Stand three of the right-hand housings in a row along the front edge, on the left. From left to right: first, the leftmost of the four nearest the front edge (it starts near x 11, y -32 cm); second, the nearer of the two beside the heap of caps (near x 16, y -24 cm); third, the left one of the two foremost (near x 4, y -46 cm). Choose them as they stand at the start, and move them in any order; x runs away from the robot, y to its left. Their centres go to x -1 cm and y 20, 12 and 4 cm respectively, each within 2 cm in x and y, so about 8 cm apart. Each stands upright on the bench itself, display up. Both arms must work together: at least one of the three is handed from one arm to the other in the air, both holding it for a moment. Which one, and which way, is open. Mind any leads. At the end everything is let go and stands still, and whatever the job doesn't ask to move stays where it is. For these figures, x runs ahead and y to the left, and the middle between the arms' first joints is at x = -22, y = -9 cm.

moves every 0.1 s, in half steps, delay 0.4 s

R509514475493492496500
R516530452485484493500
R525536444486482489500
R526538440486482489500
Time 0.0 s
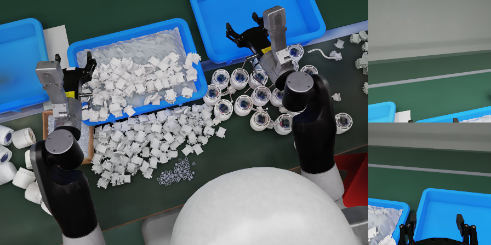C574 R541703381461528588592501540070e595726261 L434697353492526596600501508069e448724224

R525536446486484489500
R525536446484484489500e571472481
R524538441484482487500e577464481
R525536446487482485500
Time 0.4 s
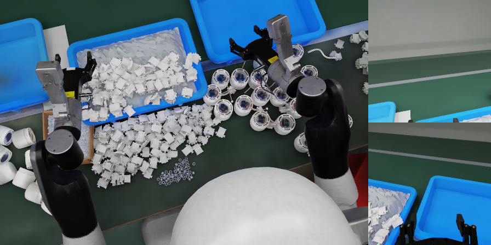C574 R544709370452540578585501552070e604724257 L434697353492526596600501508069e448724224

R525536446486482487500
R525538444486482487500
R525538446489484486500
R523536443489484486500e565442482
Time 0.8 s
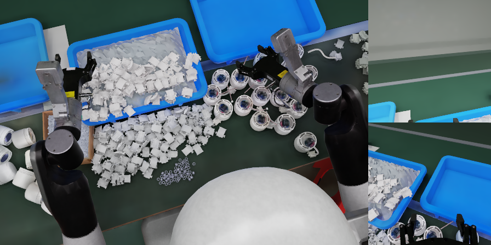C574 R548716358446552566578501563070e618718253 L434697353492526596600501508069e448724224

R522538439487482485500e568434485
R525538446487482483500
R523536447489482486500
R520532451491484486500
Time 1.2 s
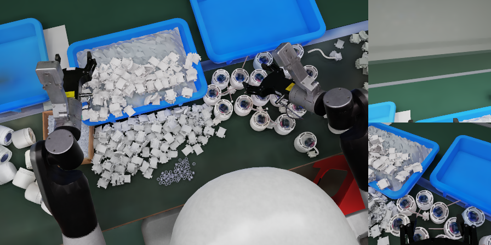C574 R552723347442561554569502572070e629710249 L434697353492526596600501508069e448724224

R519530457493488486500
R513522464494490491500e529454496
R509516477495492493500e522460500
R510514482497494493500
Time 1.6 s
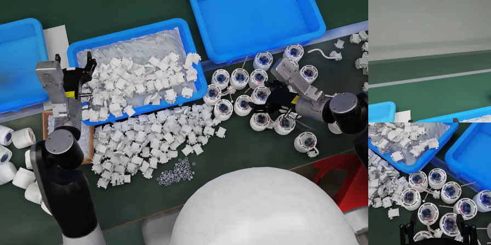C574 R556730336443571541560501580070e639699246 L434697353492526596600501508069e448724224

R508512481497494495500
R505512483497494495500
R507510487497496495500
R505508487499496496500e514472503
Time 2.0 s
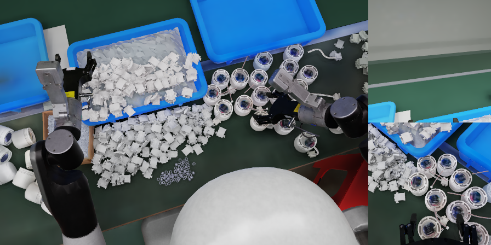C574 R558733331445575536555501584070e643692246 L434697353492526596600501508069e448724224

R505508487499496496500e514468503
R507510483497496495500
R504508489499496496500
R501504494
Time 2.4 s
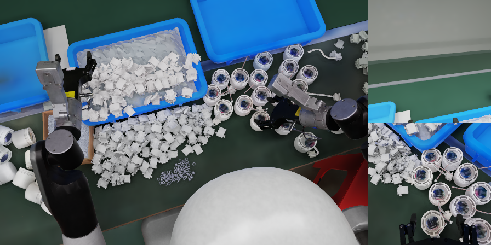C574 R559734329445577533552501585070e645689245 L434697353492526596600501508069e448724224

hold
hold
hold
R498508500498492500491
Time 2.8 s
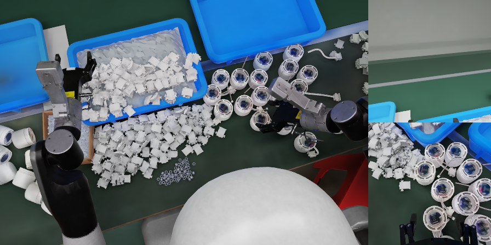C574 R560736327447579531550500586070e646685245 L434697353492526596600501508069e448724224

R498516500498484500491
R503526505500480500494
R503534505500476500500
R506536503500486498500
R505528505
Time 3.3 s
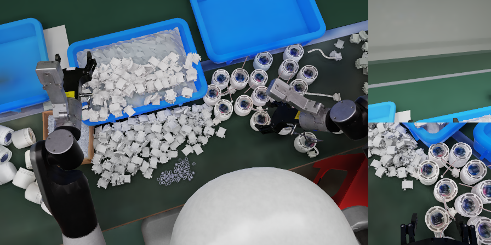C574 R559737326444579527545501589062e647683248 L434697353492526596600501508069e448724224

R502522502
R501516504
R502514502
R502514502
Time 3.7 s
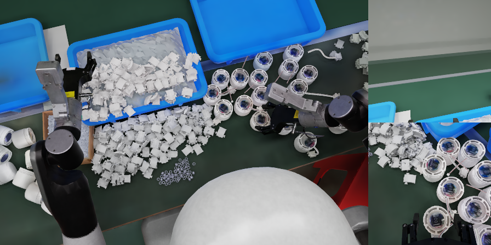C574 R559744326442579521535501594061e648679252 L434697353492526596600501508069e448724224

R502514502
R501514504
R501510504
R501504504
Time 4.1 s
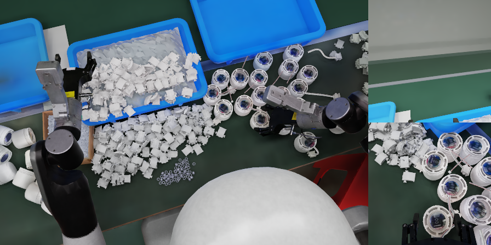C574 R559747326442579521535501594061e648680252 L434697353492526596600501508069e448724224

hold
hold
hold
R502500502500500500475
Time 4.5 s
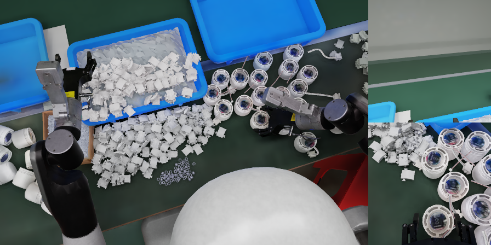C574 R559749326442579521535501594061e648680253 L434697353492526596600501508069e448724224

R500500500500498500475
R500500500500498500484
R500500498500498500486
R502498500500500500486
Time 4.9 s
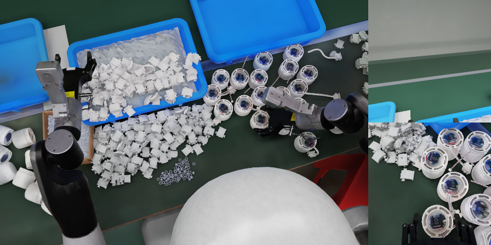C574 R559749326442579521535501594052e648680253 L434697353492526596600501508069e448724224

R500500500500500500486
R488490489 L516512483498512498500
R475480481 L532526463498524498500
R477454483 L530536453498526502500
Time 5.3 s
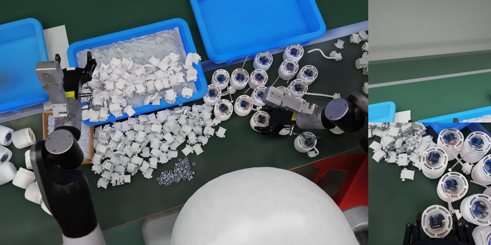C574 R560749327442579521534501594051e648680253 L434697353492526596600501508069e447724223

R485434491 L532540451496526501500
R493442496 L526532460496522501500
R472456486500492500490 L526530460496522501500
R450462476500484500490 L531532457498526502500
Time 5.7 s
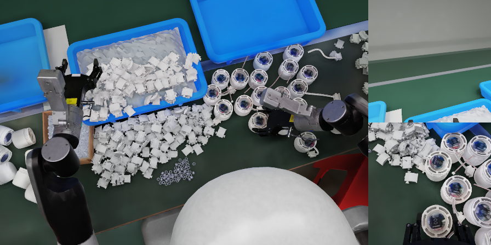C574 R557744324442579521535501594051e648680253 L441701347506526596600499494069e444723217

R449464480502484500490 L526530460498522502500
R447478481502482498490 L526532462496522501500
R437490477502480498490 L530532459496524501500
R436488481504480501490 L526534460495522503500
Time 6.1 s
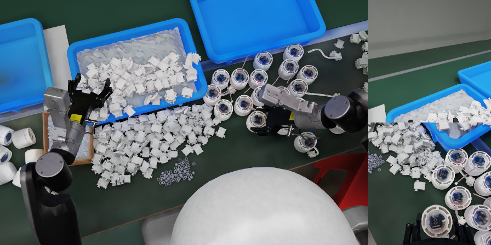C574 R551734321441579517530502595051e648678255 L448707339524528593597499475069e438721206

R427484479503478505490 L528532459497524504500
R425486475501478504490 L530532459498526502500
R429488478502480502490 L528534461496524501500
R431490478502480502490 L528534461496524501500
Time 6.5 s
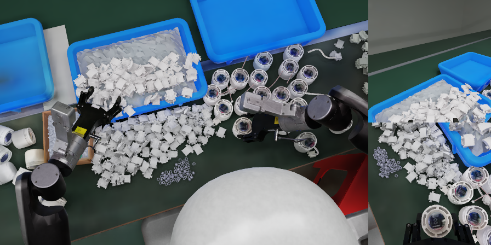C574 R540733316440580509517502599051e644679265 L455713331539530587591499459069e433717198

R429490476502480502490 L533534458498524502500
R431490476502480502490 L530532459498524502500
R432492474502480502490 L533534458495524503500
R430494474500480502490 L532534459495524503500
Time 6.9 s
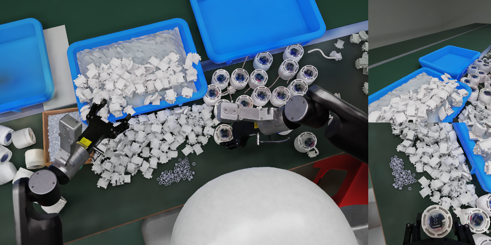C574 R526732310439579500502501600051e636690274 L462718322555531578582499442069e429713193

R432492472500478502490e447506553 L532532459498524502500
R434492475502478502490e447500553 L530532459498524502500
R433494477502480500490 L533534458497526504500
R436494475500480500490 L530532461497524504500
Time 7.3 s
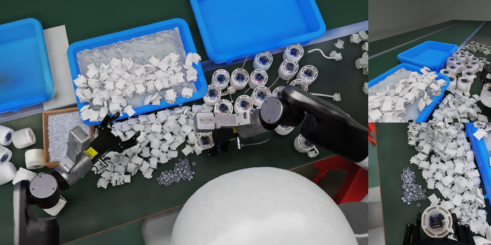C574 R513732305440579491488501599051e626695283 L469725314567533566570499429069e426709191

R447494477500484502490 L530528463498524502500
R460494486502488502490 L527526465500522502500
R470496488500490500490 L522522470500518502500e480484508
R475496491500494500490 L519518475498516502500e478482510
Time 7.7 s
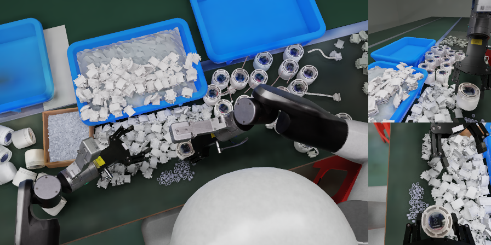C574 R500732299441579482473501596051e615697292 L476731305578535552556499417069e423707191

R487498495 L509512487500510502500
R496500497e498488508 L508508489500508502500
R498500500e502486509 L509510485500508502500
R501498504 L509510487500508500500
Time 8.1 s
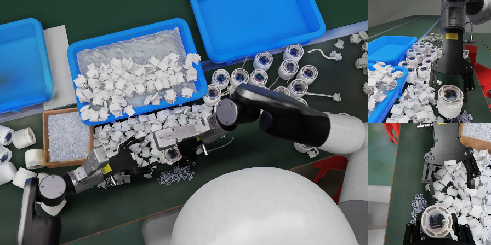C574 R493731297442579479467501594051e608697296 L481736298584537540544499410069e421706192

L508508489500506500500e482484507
L508508491500506502500e478480508
L506510489500508502500
L508506489500506500500
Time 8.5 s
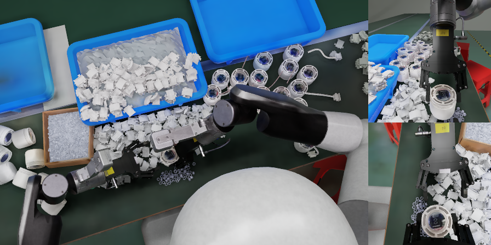C574 R492731296442579479466501594051e607696297 L483737296586537536539499408069e419704193

L505504493
L503502496
Le491490504
Le491490504
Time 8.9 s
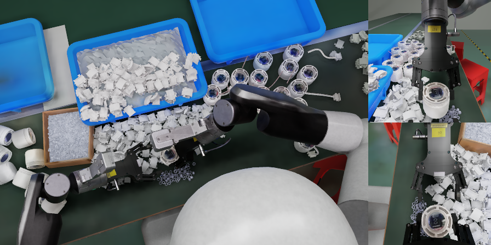C574 R492731296442579479466501594051e607695297 L484739294587537532535499406069e417702194

hold
hold
hold
L517496505
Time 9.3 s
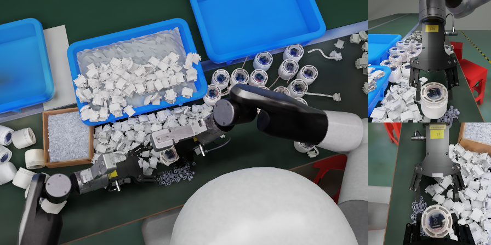C574 R492731296442579479466501594051e607695297 L485739293587537532534499406069e416702195

L531494508
L527494505
L523496507
L523498507
L523496507e500504512
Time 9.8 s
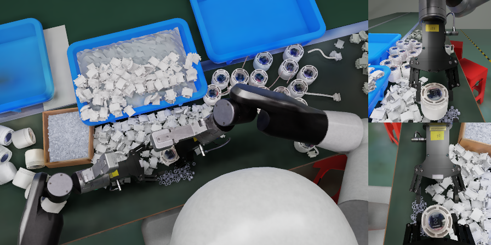C574 R492731296442579479466501594051e607695297 L488739294587538532534499406069e416702195

L517498505e498502512
L510500502
L510500502
L513500505
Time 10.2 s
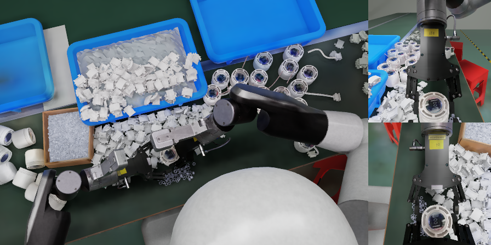C574 R492731296442579479466501594051e607695297 L492738296587537532535499406069e418704197

L515498505
L515498505
L510498502500502500466
L504500501500502500466
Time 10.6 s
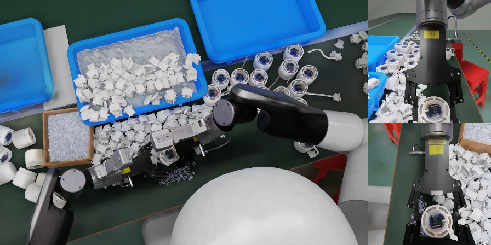C574 R492731296442579479466501594051e607695297 L494738296587538532534499406069e418704198

L502500500500500500478
L500502500500500500486
L500502500500500500486
L500502500500500500486
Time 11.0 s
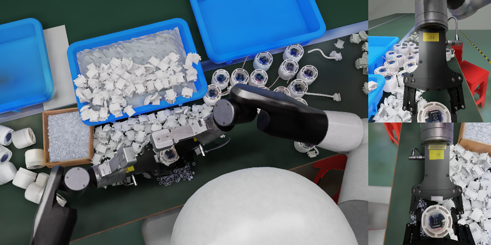C574 R492731296442579479466501594051e607695297 L496738297587537531533499406051e418705199

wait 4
R500500498500498500519
R500500498500498500519
R500502500500500500515
L502496500
L502496500
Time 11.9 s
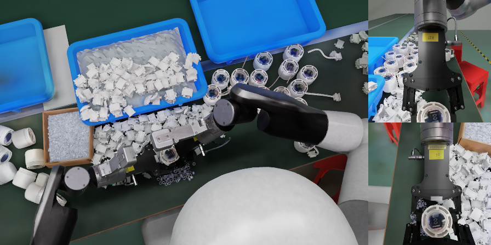C574 R492731296442579478466501594054e607695297 L496738297587538531533500406051e418705199

hold
hold
R526494511
R553484521
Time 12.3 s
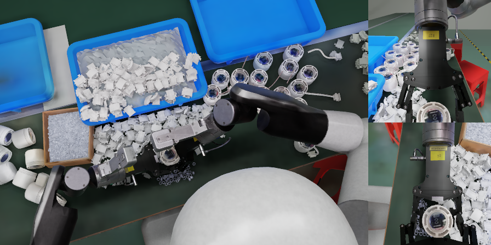C574 R492731296442579478466501594069e609694297 L496738297587538531533499406051e418705199

R562488539500510500500 L485498495
R560498548502518500500 L468500488500498500490
R558504546500520502500 L456504483
R556508548500522502500 L449508472500492502490
R553512551500526502500 L440510464500484502490
R550512548498526502500 L439512455498484502490
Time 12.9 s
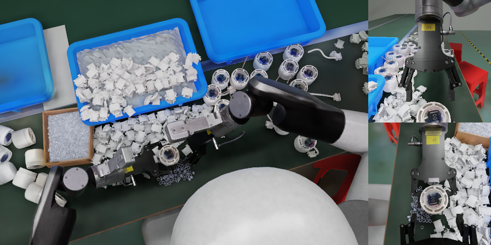C574 R503729303440578482471501596069e617691293 L493737296587537531534500406051e417703197

R552514549498526502500 L442514452498484502490
R553514551500526502500 L442514452498480502490
R554514549500526500500 L445516450498480502490
R552514549500526500500 L445516448498482502490
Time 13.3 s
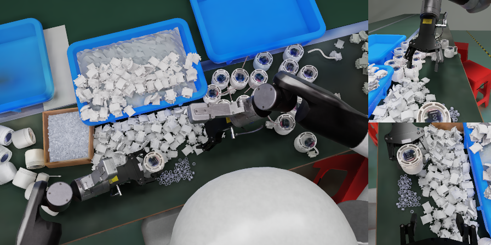C574 R514730313436577492488501599069e627689286 L482738290584537539542500409051e414695187

R551514551500526502500 L445514450496482501490
R551514551500524502500 L446512453496482499490
R543512541500520500500 L444510452498480500490
R537510532500516500500 L442512452498478500490
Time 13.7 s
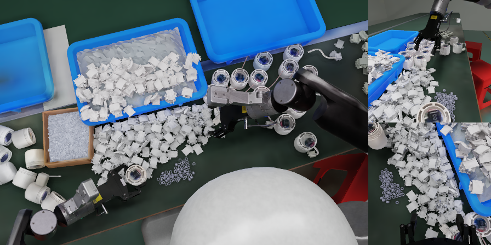C574 R524732324434575504507500600069e634687279 L470740281577537551555501417051e414684175

R531508529500514502500 L444512454500480500490
R519508516500510500500 L441514456500480500490
R507504504 L439516455498478502490
L445514457498480500490
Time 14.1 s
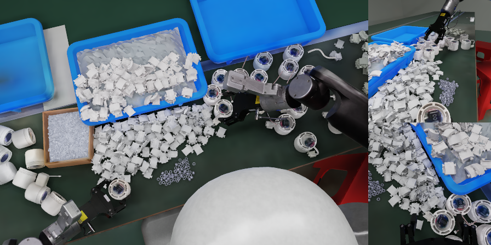C574 R532733332435574514522501598069e638685275 L459742273569537561566500425051e421678164

L469508473500490500490
L481522484500494502490
L486530489500496500490
L488532489500496500490
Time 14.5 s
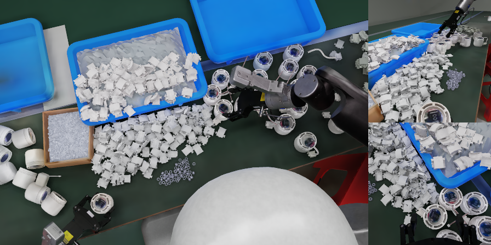C574 R534734335435574517526501597069e639684274 L447744264560537571576499435051e429676156

L489526492500496500490
L491520494
L494512497
L498512498
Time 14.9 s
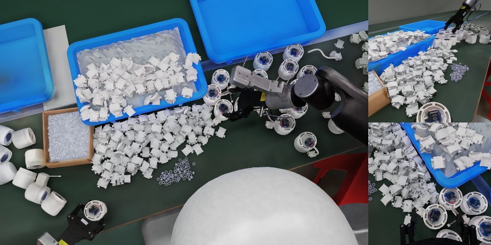C574 R534734335435574517526500597069e639684273 L444749261557538573579500438051e431677154

L500514498e506514501
L500514500
L500514502
L500514500
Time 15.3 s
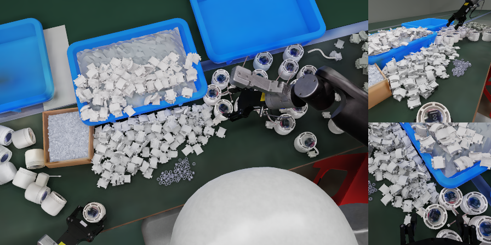C574 R534734335435574517526500597069e639684273 L442752261556538574580499440051e432679155

L500508500
hold
hold
hold
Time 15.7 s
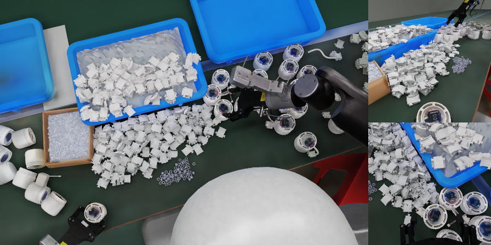C574 R534734335435574517526500597069e639684273 L443755261556538573580499439051e432681156

R493524503500496500493
R487542504500494500493
R487534504498496500495
R491526502
R495526503
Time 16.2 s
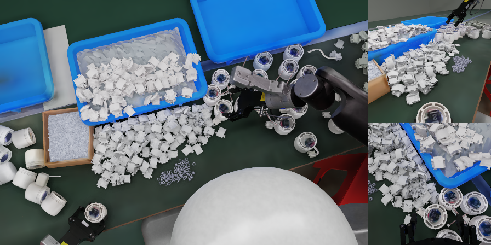C574 R534736335435574517525500597067e639685274 L443756261556538573580499439051e432681156

R496526501
R498524502
R498520502
R500518500
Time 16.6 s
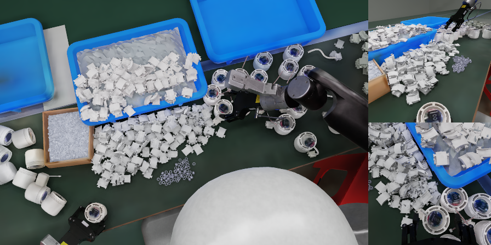C574 R532742335435574515523501597062e637688275 L443756261556538573579499439051e432681156

R500516500
R500518500
R500516502
R500510500
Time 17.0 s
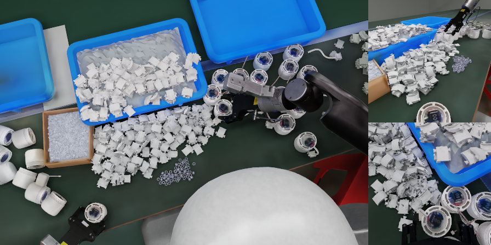C574 R532746335435574515523501597062e636689275 L443756261556538573579499439051e432681156

R500504500
hold
hold
hold
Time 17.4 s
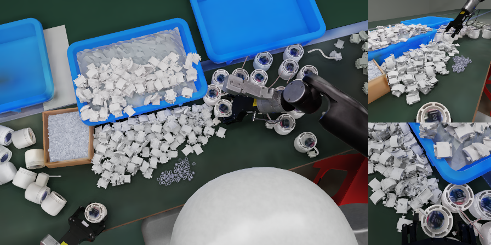C574 R532749335435575515523501597062e636690274 L443756261556538573579499439051e432681156

R500502502500498500474 L500500500500500500519
R500502502500498500474 L500500500500500500519
R498498502500500500483 L500500500500500500515
R498500500500500500483
R500500500500500500483
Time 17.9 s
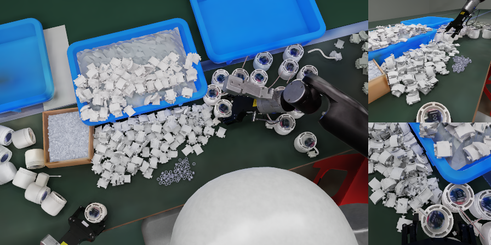C574 R532749335435575514522501597053e636690274 L443756261556538573579499439054e432681156

hold
R500498502
R500472502 L485490481
R500444500 L471480462
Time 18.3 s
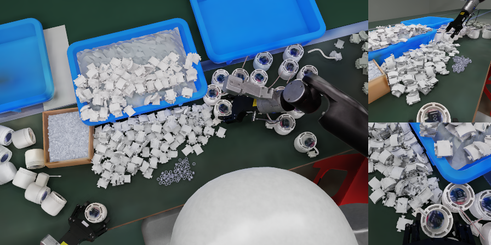C574 R532749335435575514522501597053e636690275 L443756261556538573579499439069e432680155

R485418491504498503490 L461458448
R474410479504494503490 L462436446
R458442465502490500490 L473448462
R449478457502490500490 L484466477e524484482
R443494448502488502490 L491470484e525494485
R445498446502488502490 L493482493
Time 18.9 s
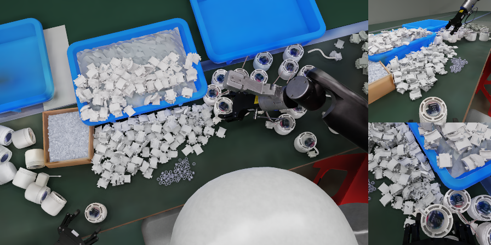C574 R530736332435575513521502598053e636688276 L436746252557537574579499439069e434675152

R445498448500488502490 L498496498
R445498448500488500490
R445496448502490500490
R443496446502488502490
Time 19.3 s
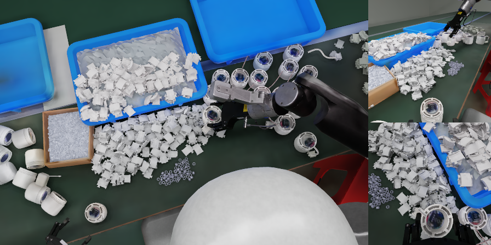C574 R520734323434575509514501599053e632691278 L433741249556537574579500439069e437671149

R445498446500488502490
R445498448500488502490
R443496448502488502490e462514525
R445496448502488502490e460512525
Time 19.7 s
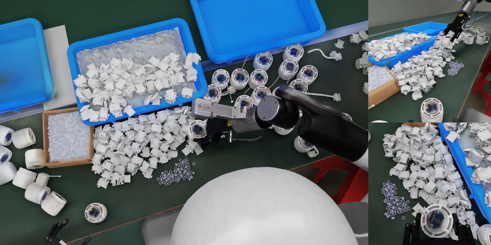C574 R509735312434575504506501600053e626697281 L433741249556538574580499439069e437671149

R447498447500488500490 Le509506498
R445498446500488502490 Le509506498
R443496446502488502490
R446500451500490500490
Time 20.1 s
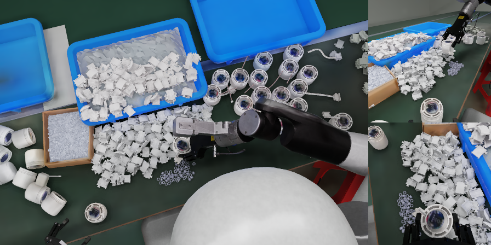C574 R499736302434575498499501600053e618702285 L434741249556538573579499439069e438671149

R445498448500488502490e448506524
R447498449502488502490e450502525
R448500451502488500490
R447500449500490500490
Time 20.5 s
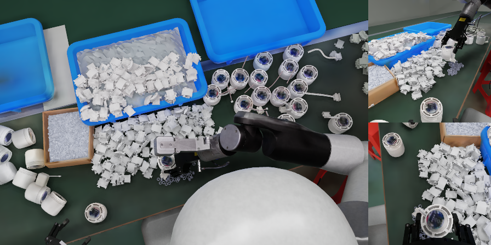C574 R488736291434575493491501600053e608706288 L434741248556538573580499439069e438672149

R445498448500490502490
R445500446500488502490e442500517
R447506449500488500490e441494519
R450504455502490500490
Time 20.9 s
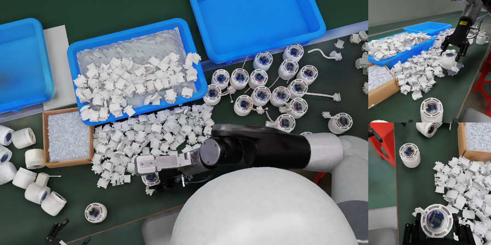C574 R478737280435575489484501599053e597708291 L434741249556538573579499439069e438672149

R467500471500494500490
R477514483
R478526489500498500490e485488513
R478528486e484484517
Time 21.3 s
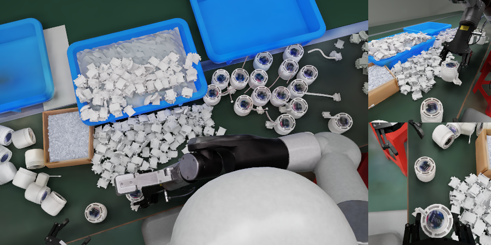C574 R467738270435574484476501597053e586709293 L434741249556538573579499439069e438672149

R483522495
R487516493502498500490
R491510496
R494510499
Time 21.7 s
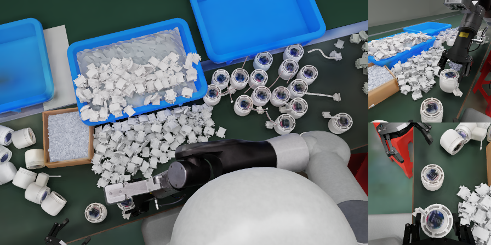C574 R463743267436574482475501597053e581709293 L434741249556538573579499439069e438672149

R496512499e497482516
R496514499e498478520
R498514508
R499512506
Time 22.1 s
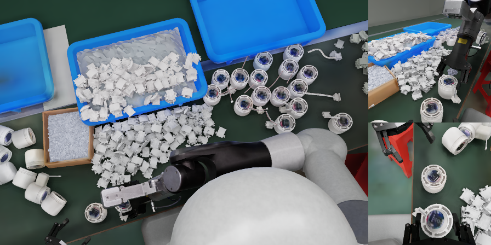C574 R461746266436574482474501597053e580708295 L434741249556538573579499439069e438672149

R500506502
hold
hold
hold
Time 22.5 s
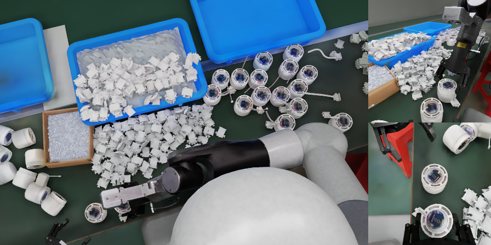C574 R460748265436574482474501597053e579706296 L434741249556538573579499439069e438672149

R500500502500500500517
R500500502500500500517
R500500502500500500513
hold
hold
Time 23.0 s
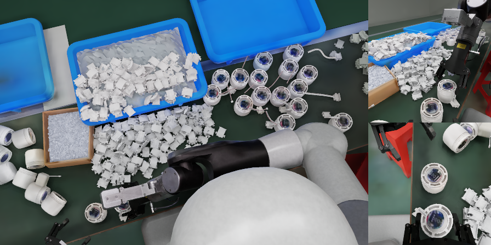C574 R460748265436574482474501597056e579706296 L434741249556538573579499439069e438672149

hold
hold
R513476505
R525450507
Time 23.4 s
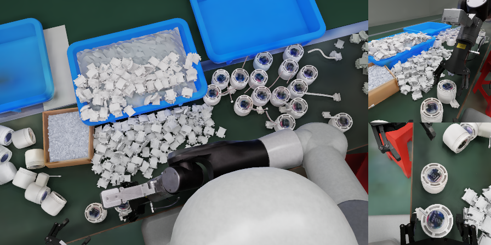C574 R460748265436574482474501597069e580705297 L434741249556538573579499439069e438672149

R547438519
R567438532500502500500e566456527
R574464539e574448527
R567488544504504499500
R568502540503506496500
R539500522
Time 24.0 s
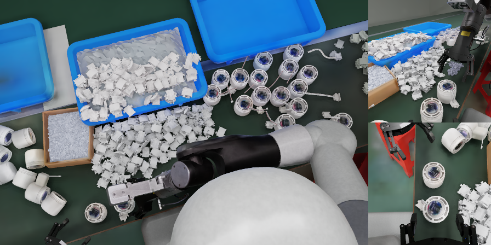C574 R469738268436574481474503597069e587702299 L434741249556538573579499439069e438672149

R539500522e543460508
R554498527500502498500e560446506
R569502542503506496500
R540500522
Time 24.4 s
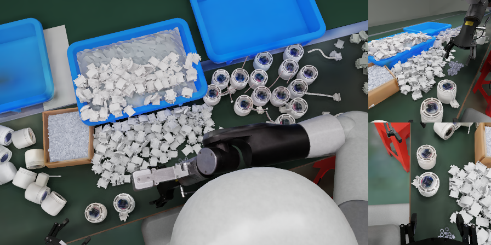C574 R481736276436576485477501597069e601693301 L434741249556538573579499439069e438672149

R540502522501502496500
R554500525500502498500
R566500537502506498500
R542502523
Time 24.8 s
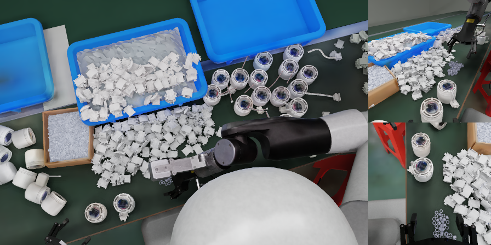C574 R491736281436576486480501598069e612686300 L434741249556538573579499439069e438672149

R541500520500504498500
R557500521
R569502532501504496500
R543502521501504496500
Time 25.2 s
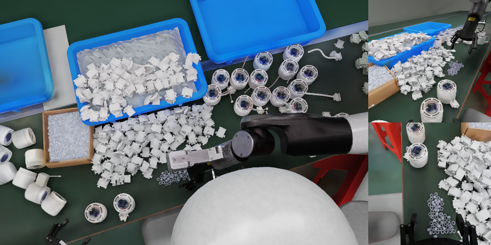C574 R501736287437577488482500598069e622680296 L434741249556538573579499439069e438672149

R542500516500504498500
R558500517500504498500
R570502526501506496500
R542500514
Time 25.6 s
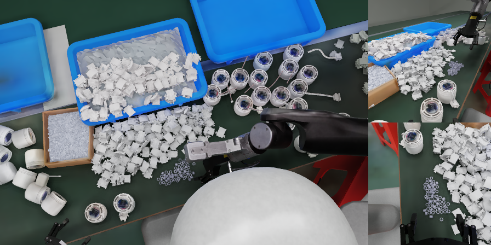C574 R511736292438578489483501599069e631674289 L434741249556538573579499439069e438672149

R542500514
R558500516500502498500
R573502523501506496500
R544502515
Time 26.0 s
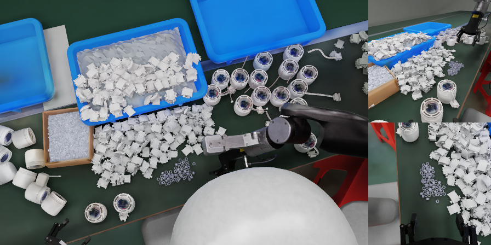C574 R522736295439579491486501599069e639669282 L434741249556538573579499439069e438672149

R544502513500506498500
R560500514
R574502519500506498500
R544504513499506496500
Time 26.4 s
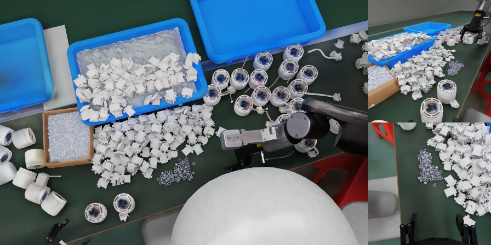C574 R533736298440579492487501599069e644664273 L434741249556538573579499439069e438672149

R545504511499504496500
R559500512500502498500
R576502519500506498500
R547504511
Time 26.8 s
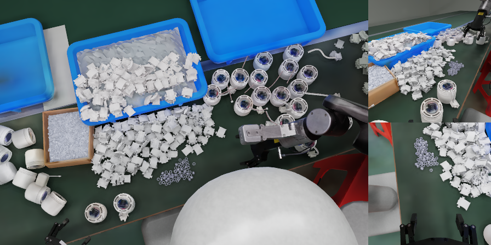C574 R544736301440580494490501600069e648659265 L434741249556538573579499439069e438672149

R547504509498506498500
R560502508498504498500
R575504515501506496500
R545504509
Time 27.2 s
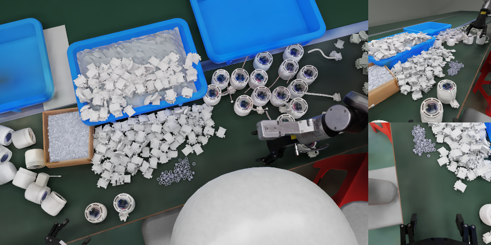C574 R555736304441580495492500600069e650655257 L434741249556538573579499439069e438672149

R546502507498504498500
R560502506498504498500
R575504513501506496500e499470473
R546502507e498478487
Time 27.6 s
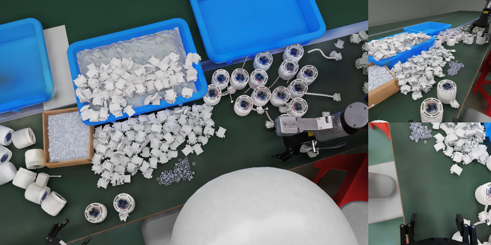C574 R566736306442581497494500600069e651651251 L434741249556538573579499439069e438672149

R544504503496504497500
R548502503
R552502506498506498500
R542502504
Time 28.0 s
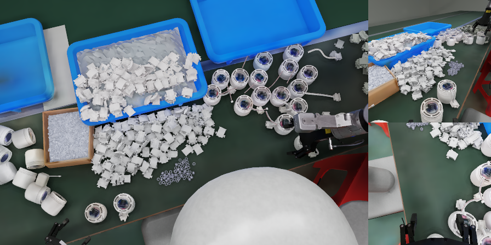C574 R577736308443582498496500600069e651648247 L434741249556538573579499439069e438672149

R532502502
R526502503
R520502502500502498500
R518502502
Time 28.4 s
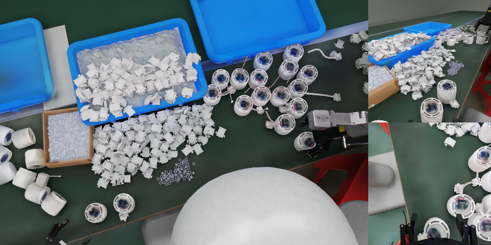C574 R586736309443582498498501600069e651646245 L434741249556538573579499439069e438672149

R516502499
R516502499
R516502499
R514502501498502500500
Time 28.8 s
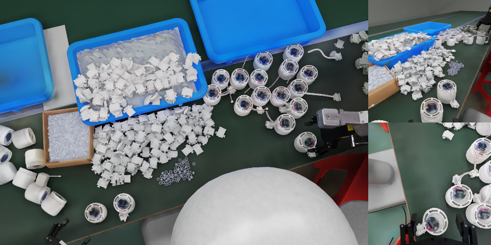C574 R590736310444583499499500600069e651645243 L434741249556538573579499439069e438672149

R508502500
hold
hold
hold
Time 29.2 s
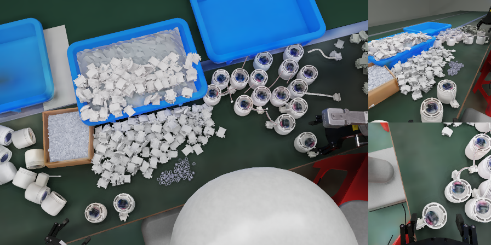C574 R593736310444583499499500600069e651645243 L434741249556538573579499439069e438672149

R496510497500508500500
R494516499500516500500
R491524496500522500500
R489530496500526500500
R491532492498514500500
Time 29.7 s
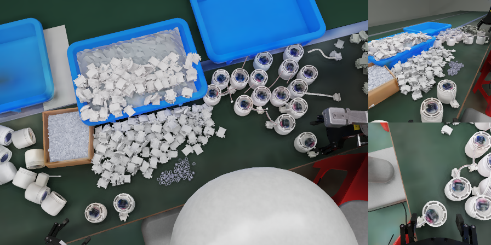C574 R594737311444583501502500600069e651645242 L434741249556538573579499439069e438672149

R495528493
R496524497500500500500
R498518500
R498516500
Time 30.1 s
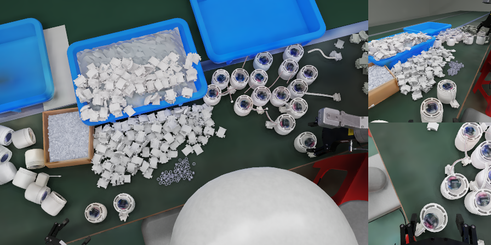C574 R592742310445583509517500599069e650644241 L434741249556538573579499439069e438672149

R498516500
R500516500
R500514500
R498512500
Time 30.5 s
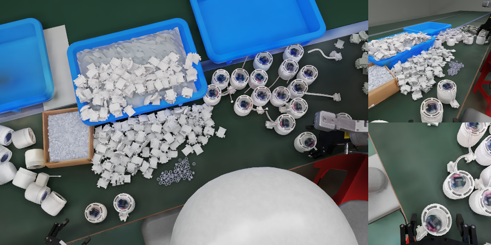C574 R592746310445583509517500598069e651645243 L434741249556538573579499439069e438672149

R498506500
hold
hold
hold
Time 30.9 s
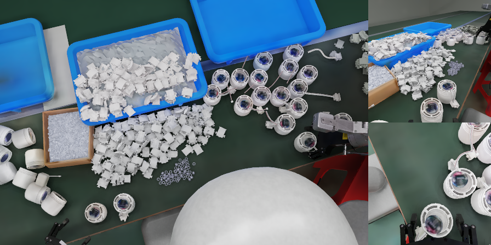C574 R592749310445583509517500598069e651645245 L434741249556538573579499439069e438672149

R498502502500500500467
R500500502500500500467
R500500500500500500478
R500500500500500500483
R500500500500500500483
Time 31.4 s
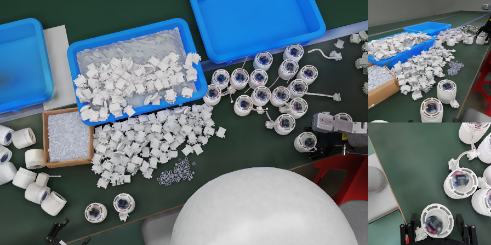C574 R592749310445583509517501599058e651646245 L434741249556538573579499439069e438672149

R500500500500500500483
R500472500
R500444500
R489416504
R479402502502498500490
R456438497504490501490
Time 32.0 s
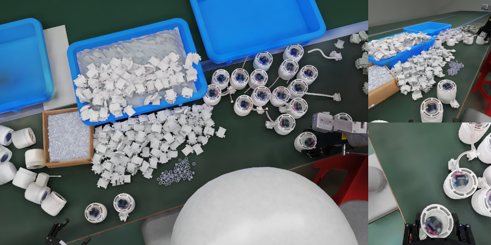C574 R592748309445583508517502599054e650645243 L434741249556538573579499439069e438672149

R436478492504486501490
R425496485500484502490
R423498487500482502490
R423500487502482500490
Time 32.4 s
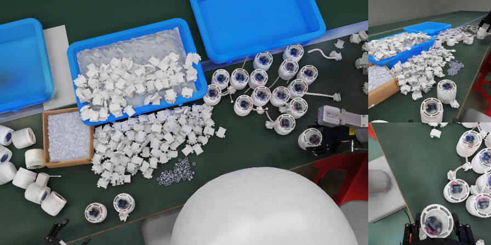C574 R588733309445583508515501599054e650643239 L434741249556538573579499439069e438672149

R423500485502484500490
R423500485502484502490
R423500485502482502490
R423500485500482502490
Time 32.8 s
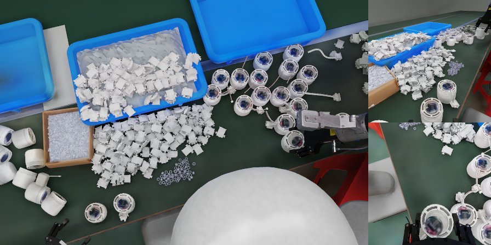C574 R574733306445583501504501600054e651646245 L434741249556538573579499439069e438672149

R422500483502484502490
R422500481502486502490
R425500479500486502490
R425498479502488502490
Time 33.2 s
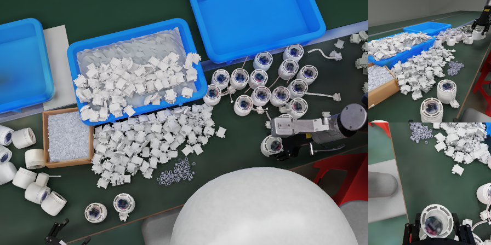C574 R559734303445583495493502600054e650652255 L434741249556538573579499439069e438672149

R425498477502488502490
R425498475500488502490
R423498475502490502490
R424498473502490502490
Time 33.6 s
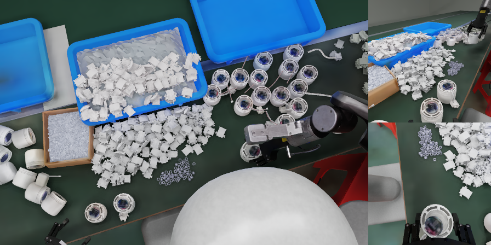C574 R544735299445583491485501599054e647660267 L434741249556538573579499439069e438672149

R427500469500490502490e455556554
R427500469500494502490e452560550
R427502467498496502490
R430500464498494502490
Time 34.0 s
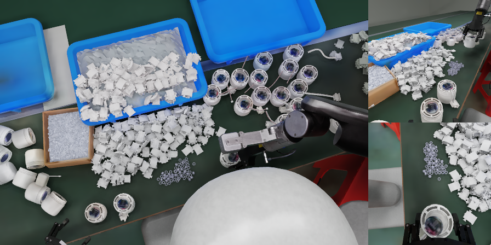C574 R530736295446583488479501598054e640669279 L434741249556538573579499439069e438672149

R429500466
R430500464
R430500464
R430500464
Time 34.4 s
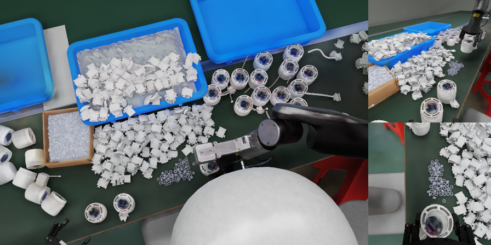C574 R516736289446583486476501597054e630679289 L434741249556538573579499439069e438672149

R430500462e425534530
R430500462e423528528
R433502466
R432504464
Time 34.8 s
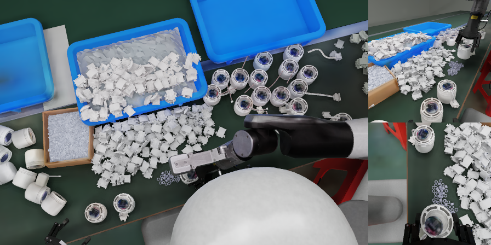C574 R502737283447583486476501597054e616689296 L434741249556538573579499439069e438672149

R436506463
R460502476
R472514488e470486517
R475526493e475484515
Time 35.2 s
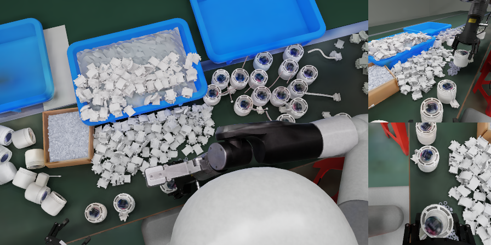C574 R489738277446583486476501597054e602695300 L434741249556538573579499439069e438672149

R479526494
R481520492
R483516495
R489512494e484474517
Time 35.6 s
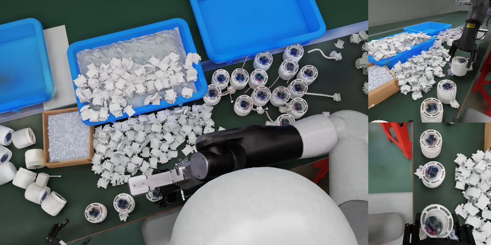C574 R481742273446583485475501597054e593696302 L434741249556538573579499439069e438672149

R493510496e489464522
R496510507
R497512504
R498512500
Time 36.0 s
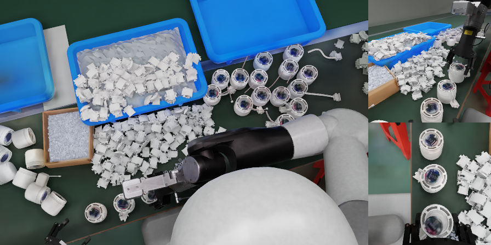C574 R478746270446583484475503597054e590696303 L434741249556538573579499439069e438672149

R498512500e491476515
R498508500e491474515
R498500508
R499498504
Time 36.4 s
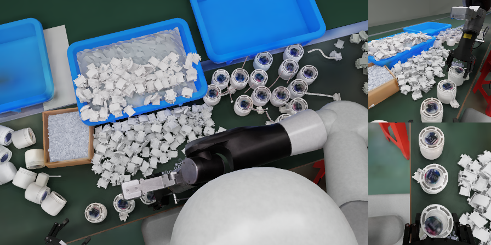C574 R478748272446583485475501597054e589692305 L434741249556538573579499439069e438672149

hold
hold
hold
R500498500502500500516
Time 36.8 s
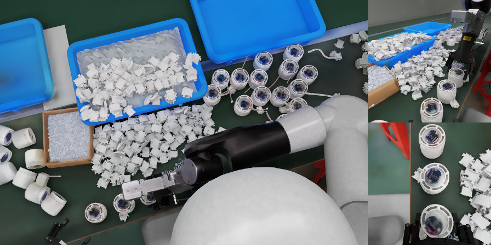C574 R478749271446583485475501597054e588689307 L434741249556538573579499439069e438672149

R500498500502500500516
R498500498500498500513
hold
hold
hold
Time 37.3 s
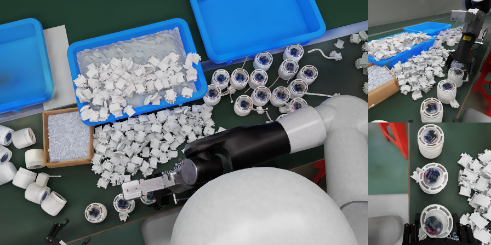C574 R478749272446583486475500597066e588689307 L434741249556538573579499439069e438672149

hold
R510480502
R521460506
R530440512
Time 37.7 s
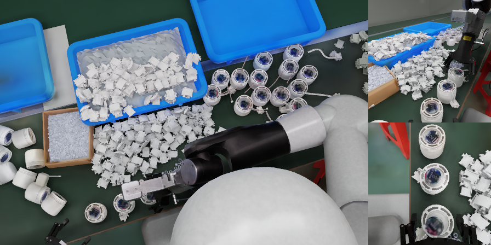C574 R478749271446583485474501597069e589688307 L434741249556538573579499439069e438672149

R536430513e536444515
R528440512e529438516
R521454516
R513476507
R506492503
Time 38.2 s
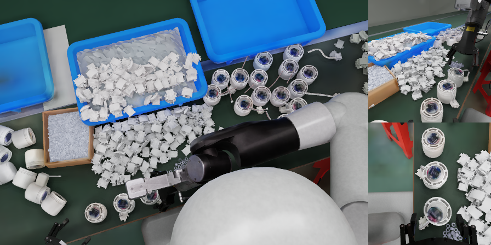C574 R483739272446583483474502597069e593684308 L434741249556538573579499439069e438672149

hold
hold
hold
hold
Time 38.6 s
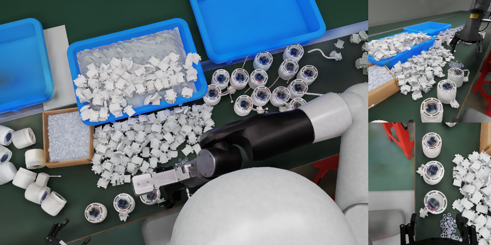C574 R486733273446583485474501597069e596678310 L434741249556538573579499439069e438672149

hold
hold
hold
hold
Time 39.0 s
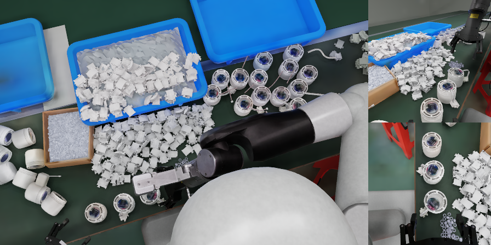C574 R486733274446583485474501597069e596678310 L434741249556538573579499439069e438672149

hold
hold
hold
hold
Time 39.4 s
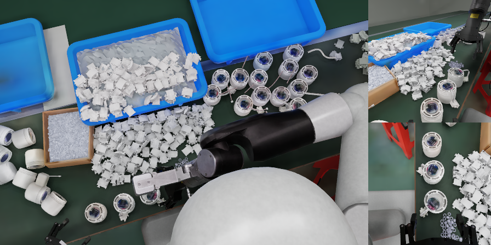C574 R486733273446583485474501597069e596678310 L434741249556538573579499439069e438672149

hold
hold
hold
hold
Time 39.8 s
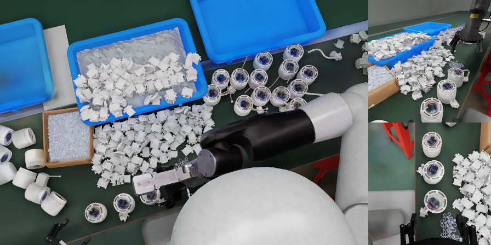C574 R486733273446583485474501597069e596678310 L434741249556538573579499439069e438672149

done
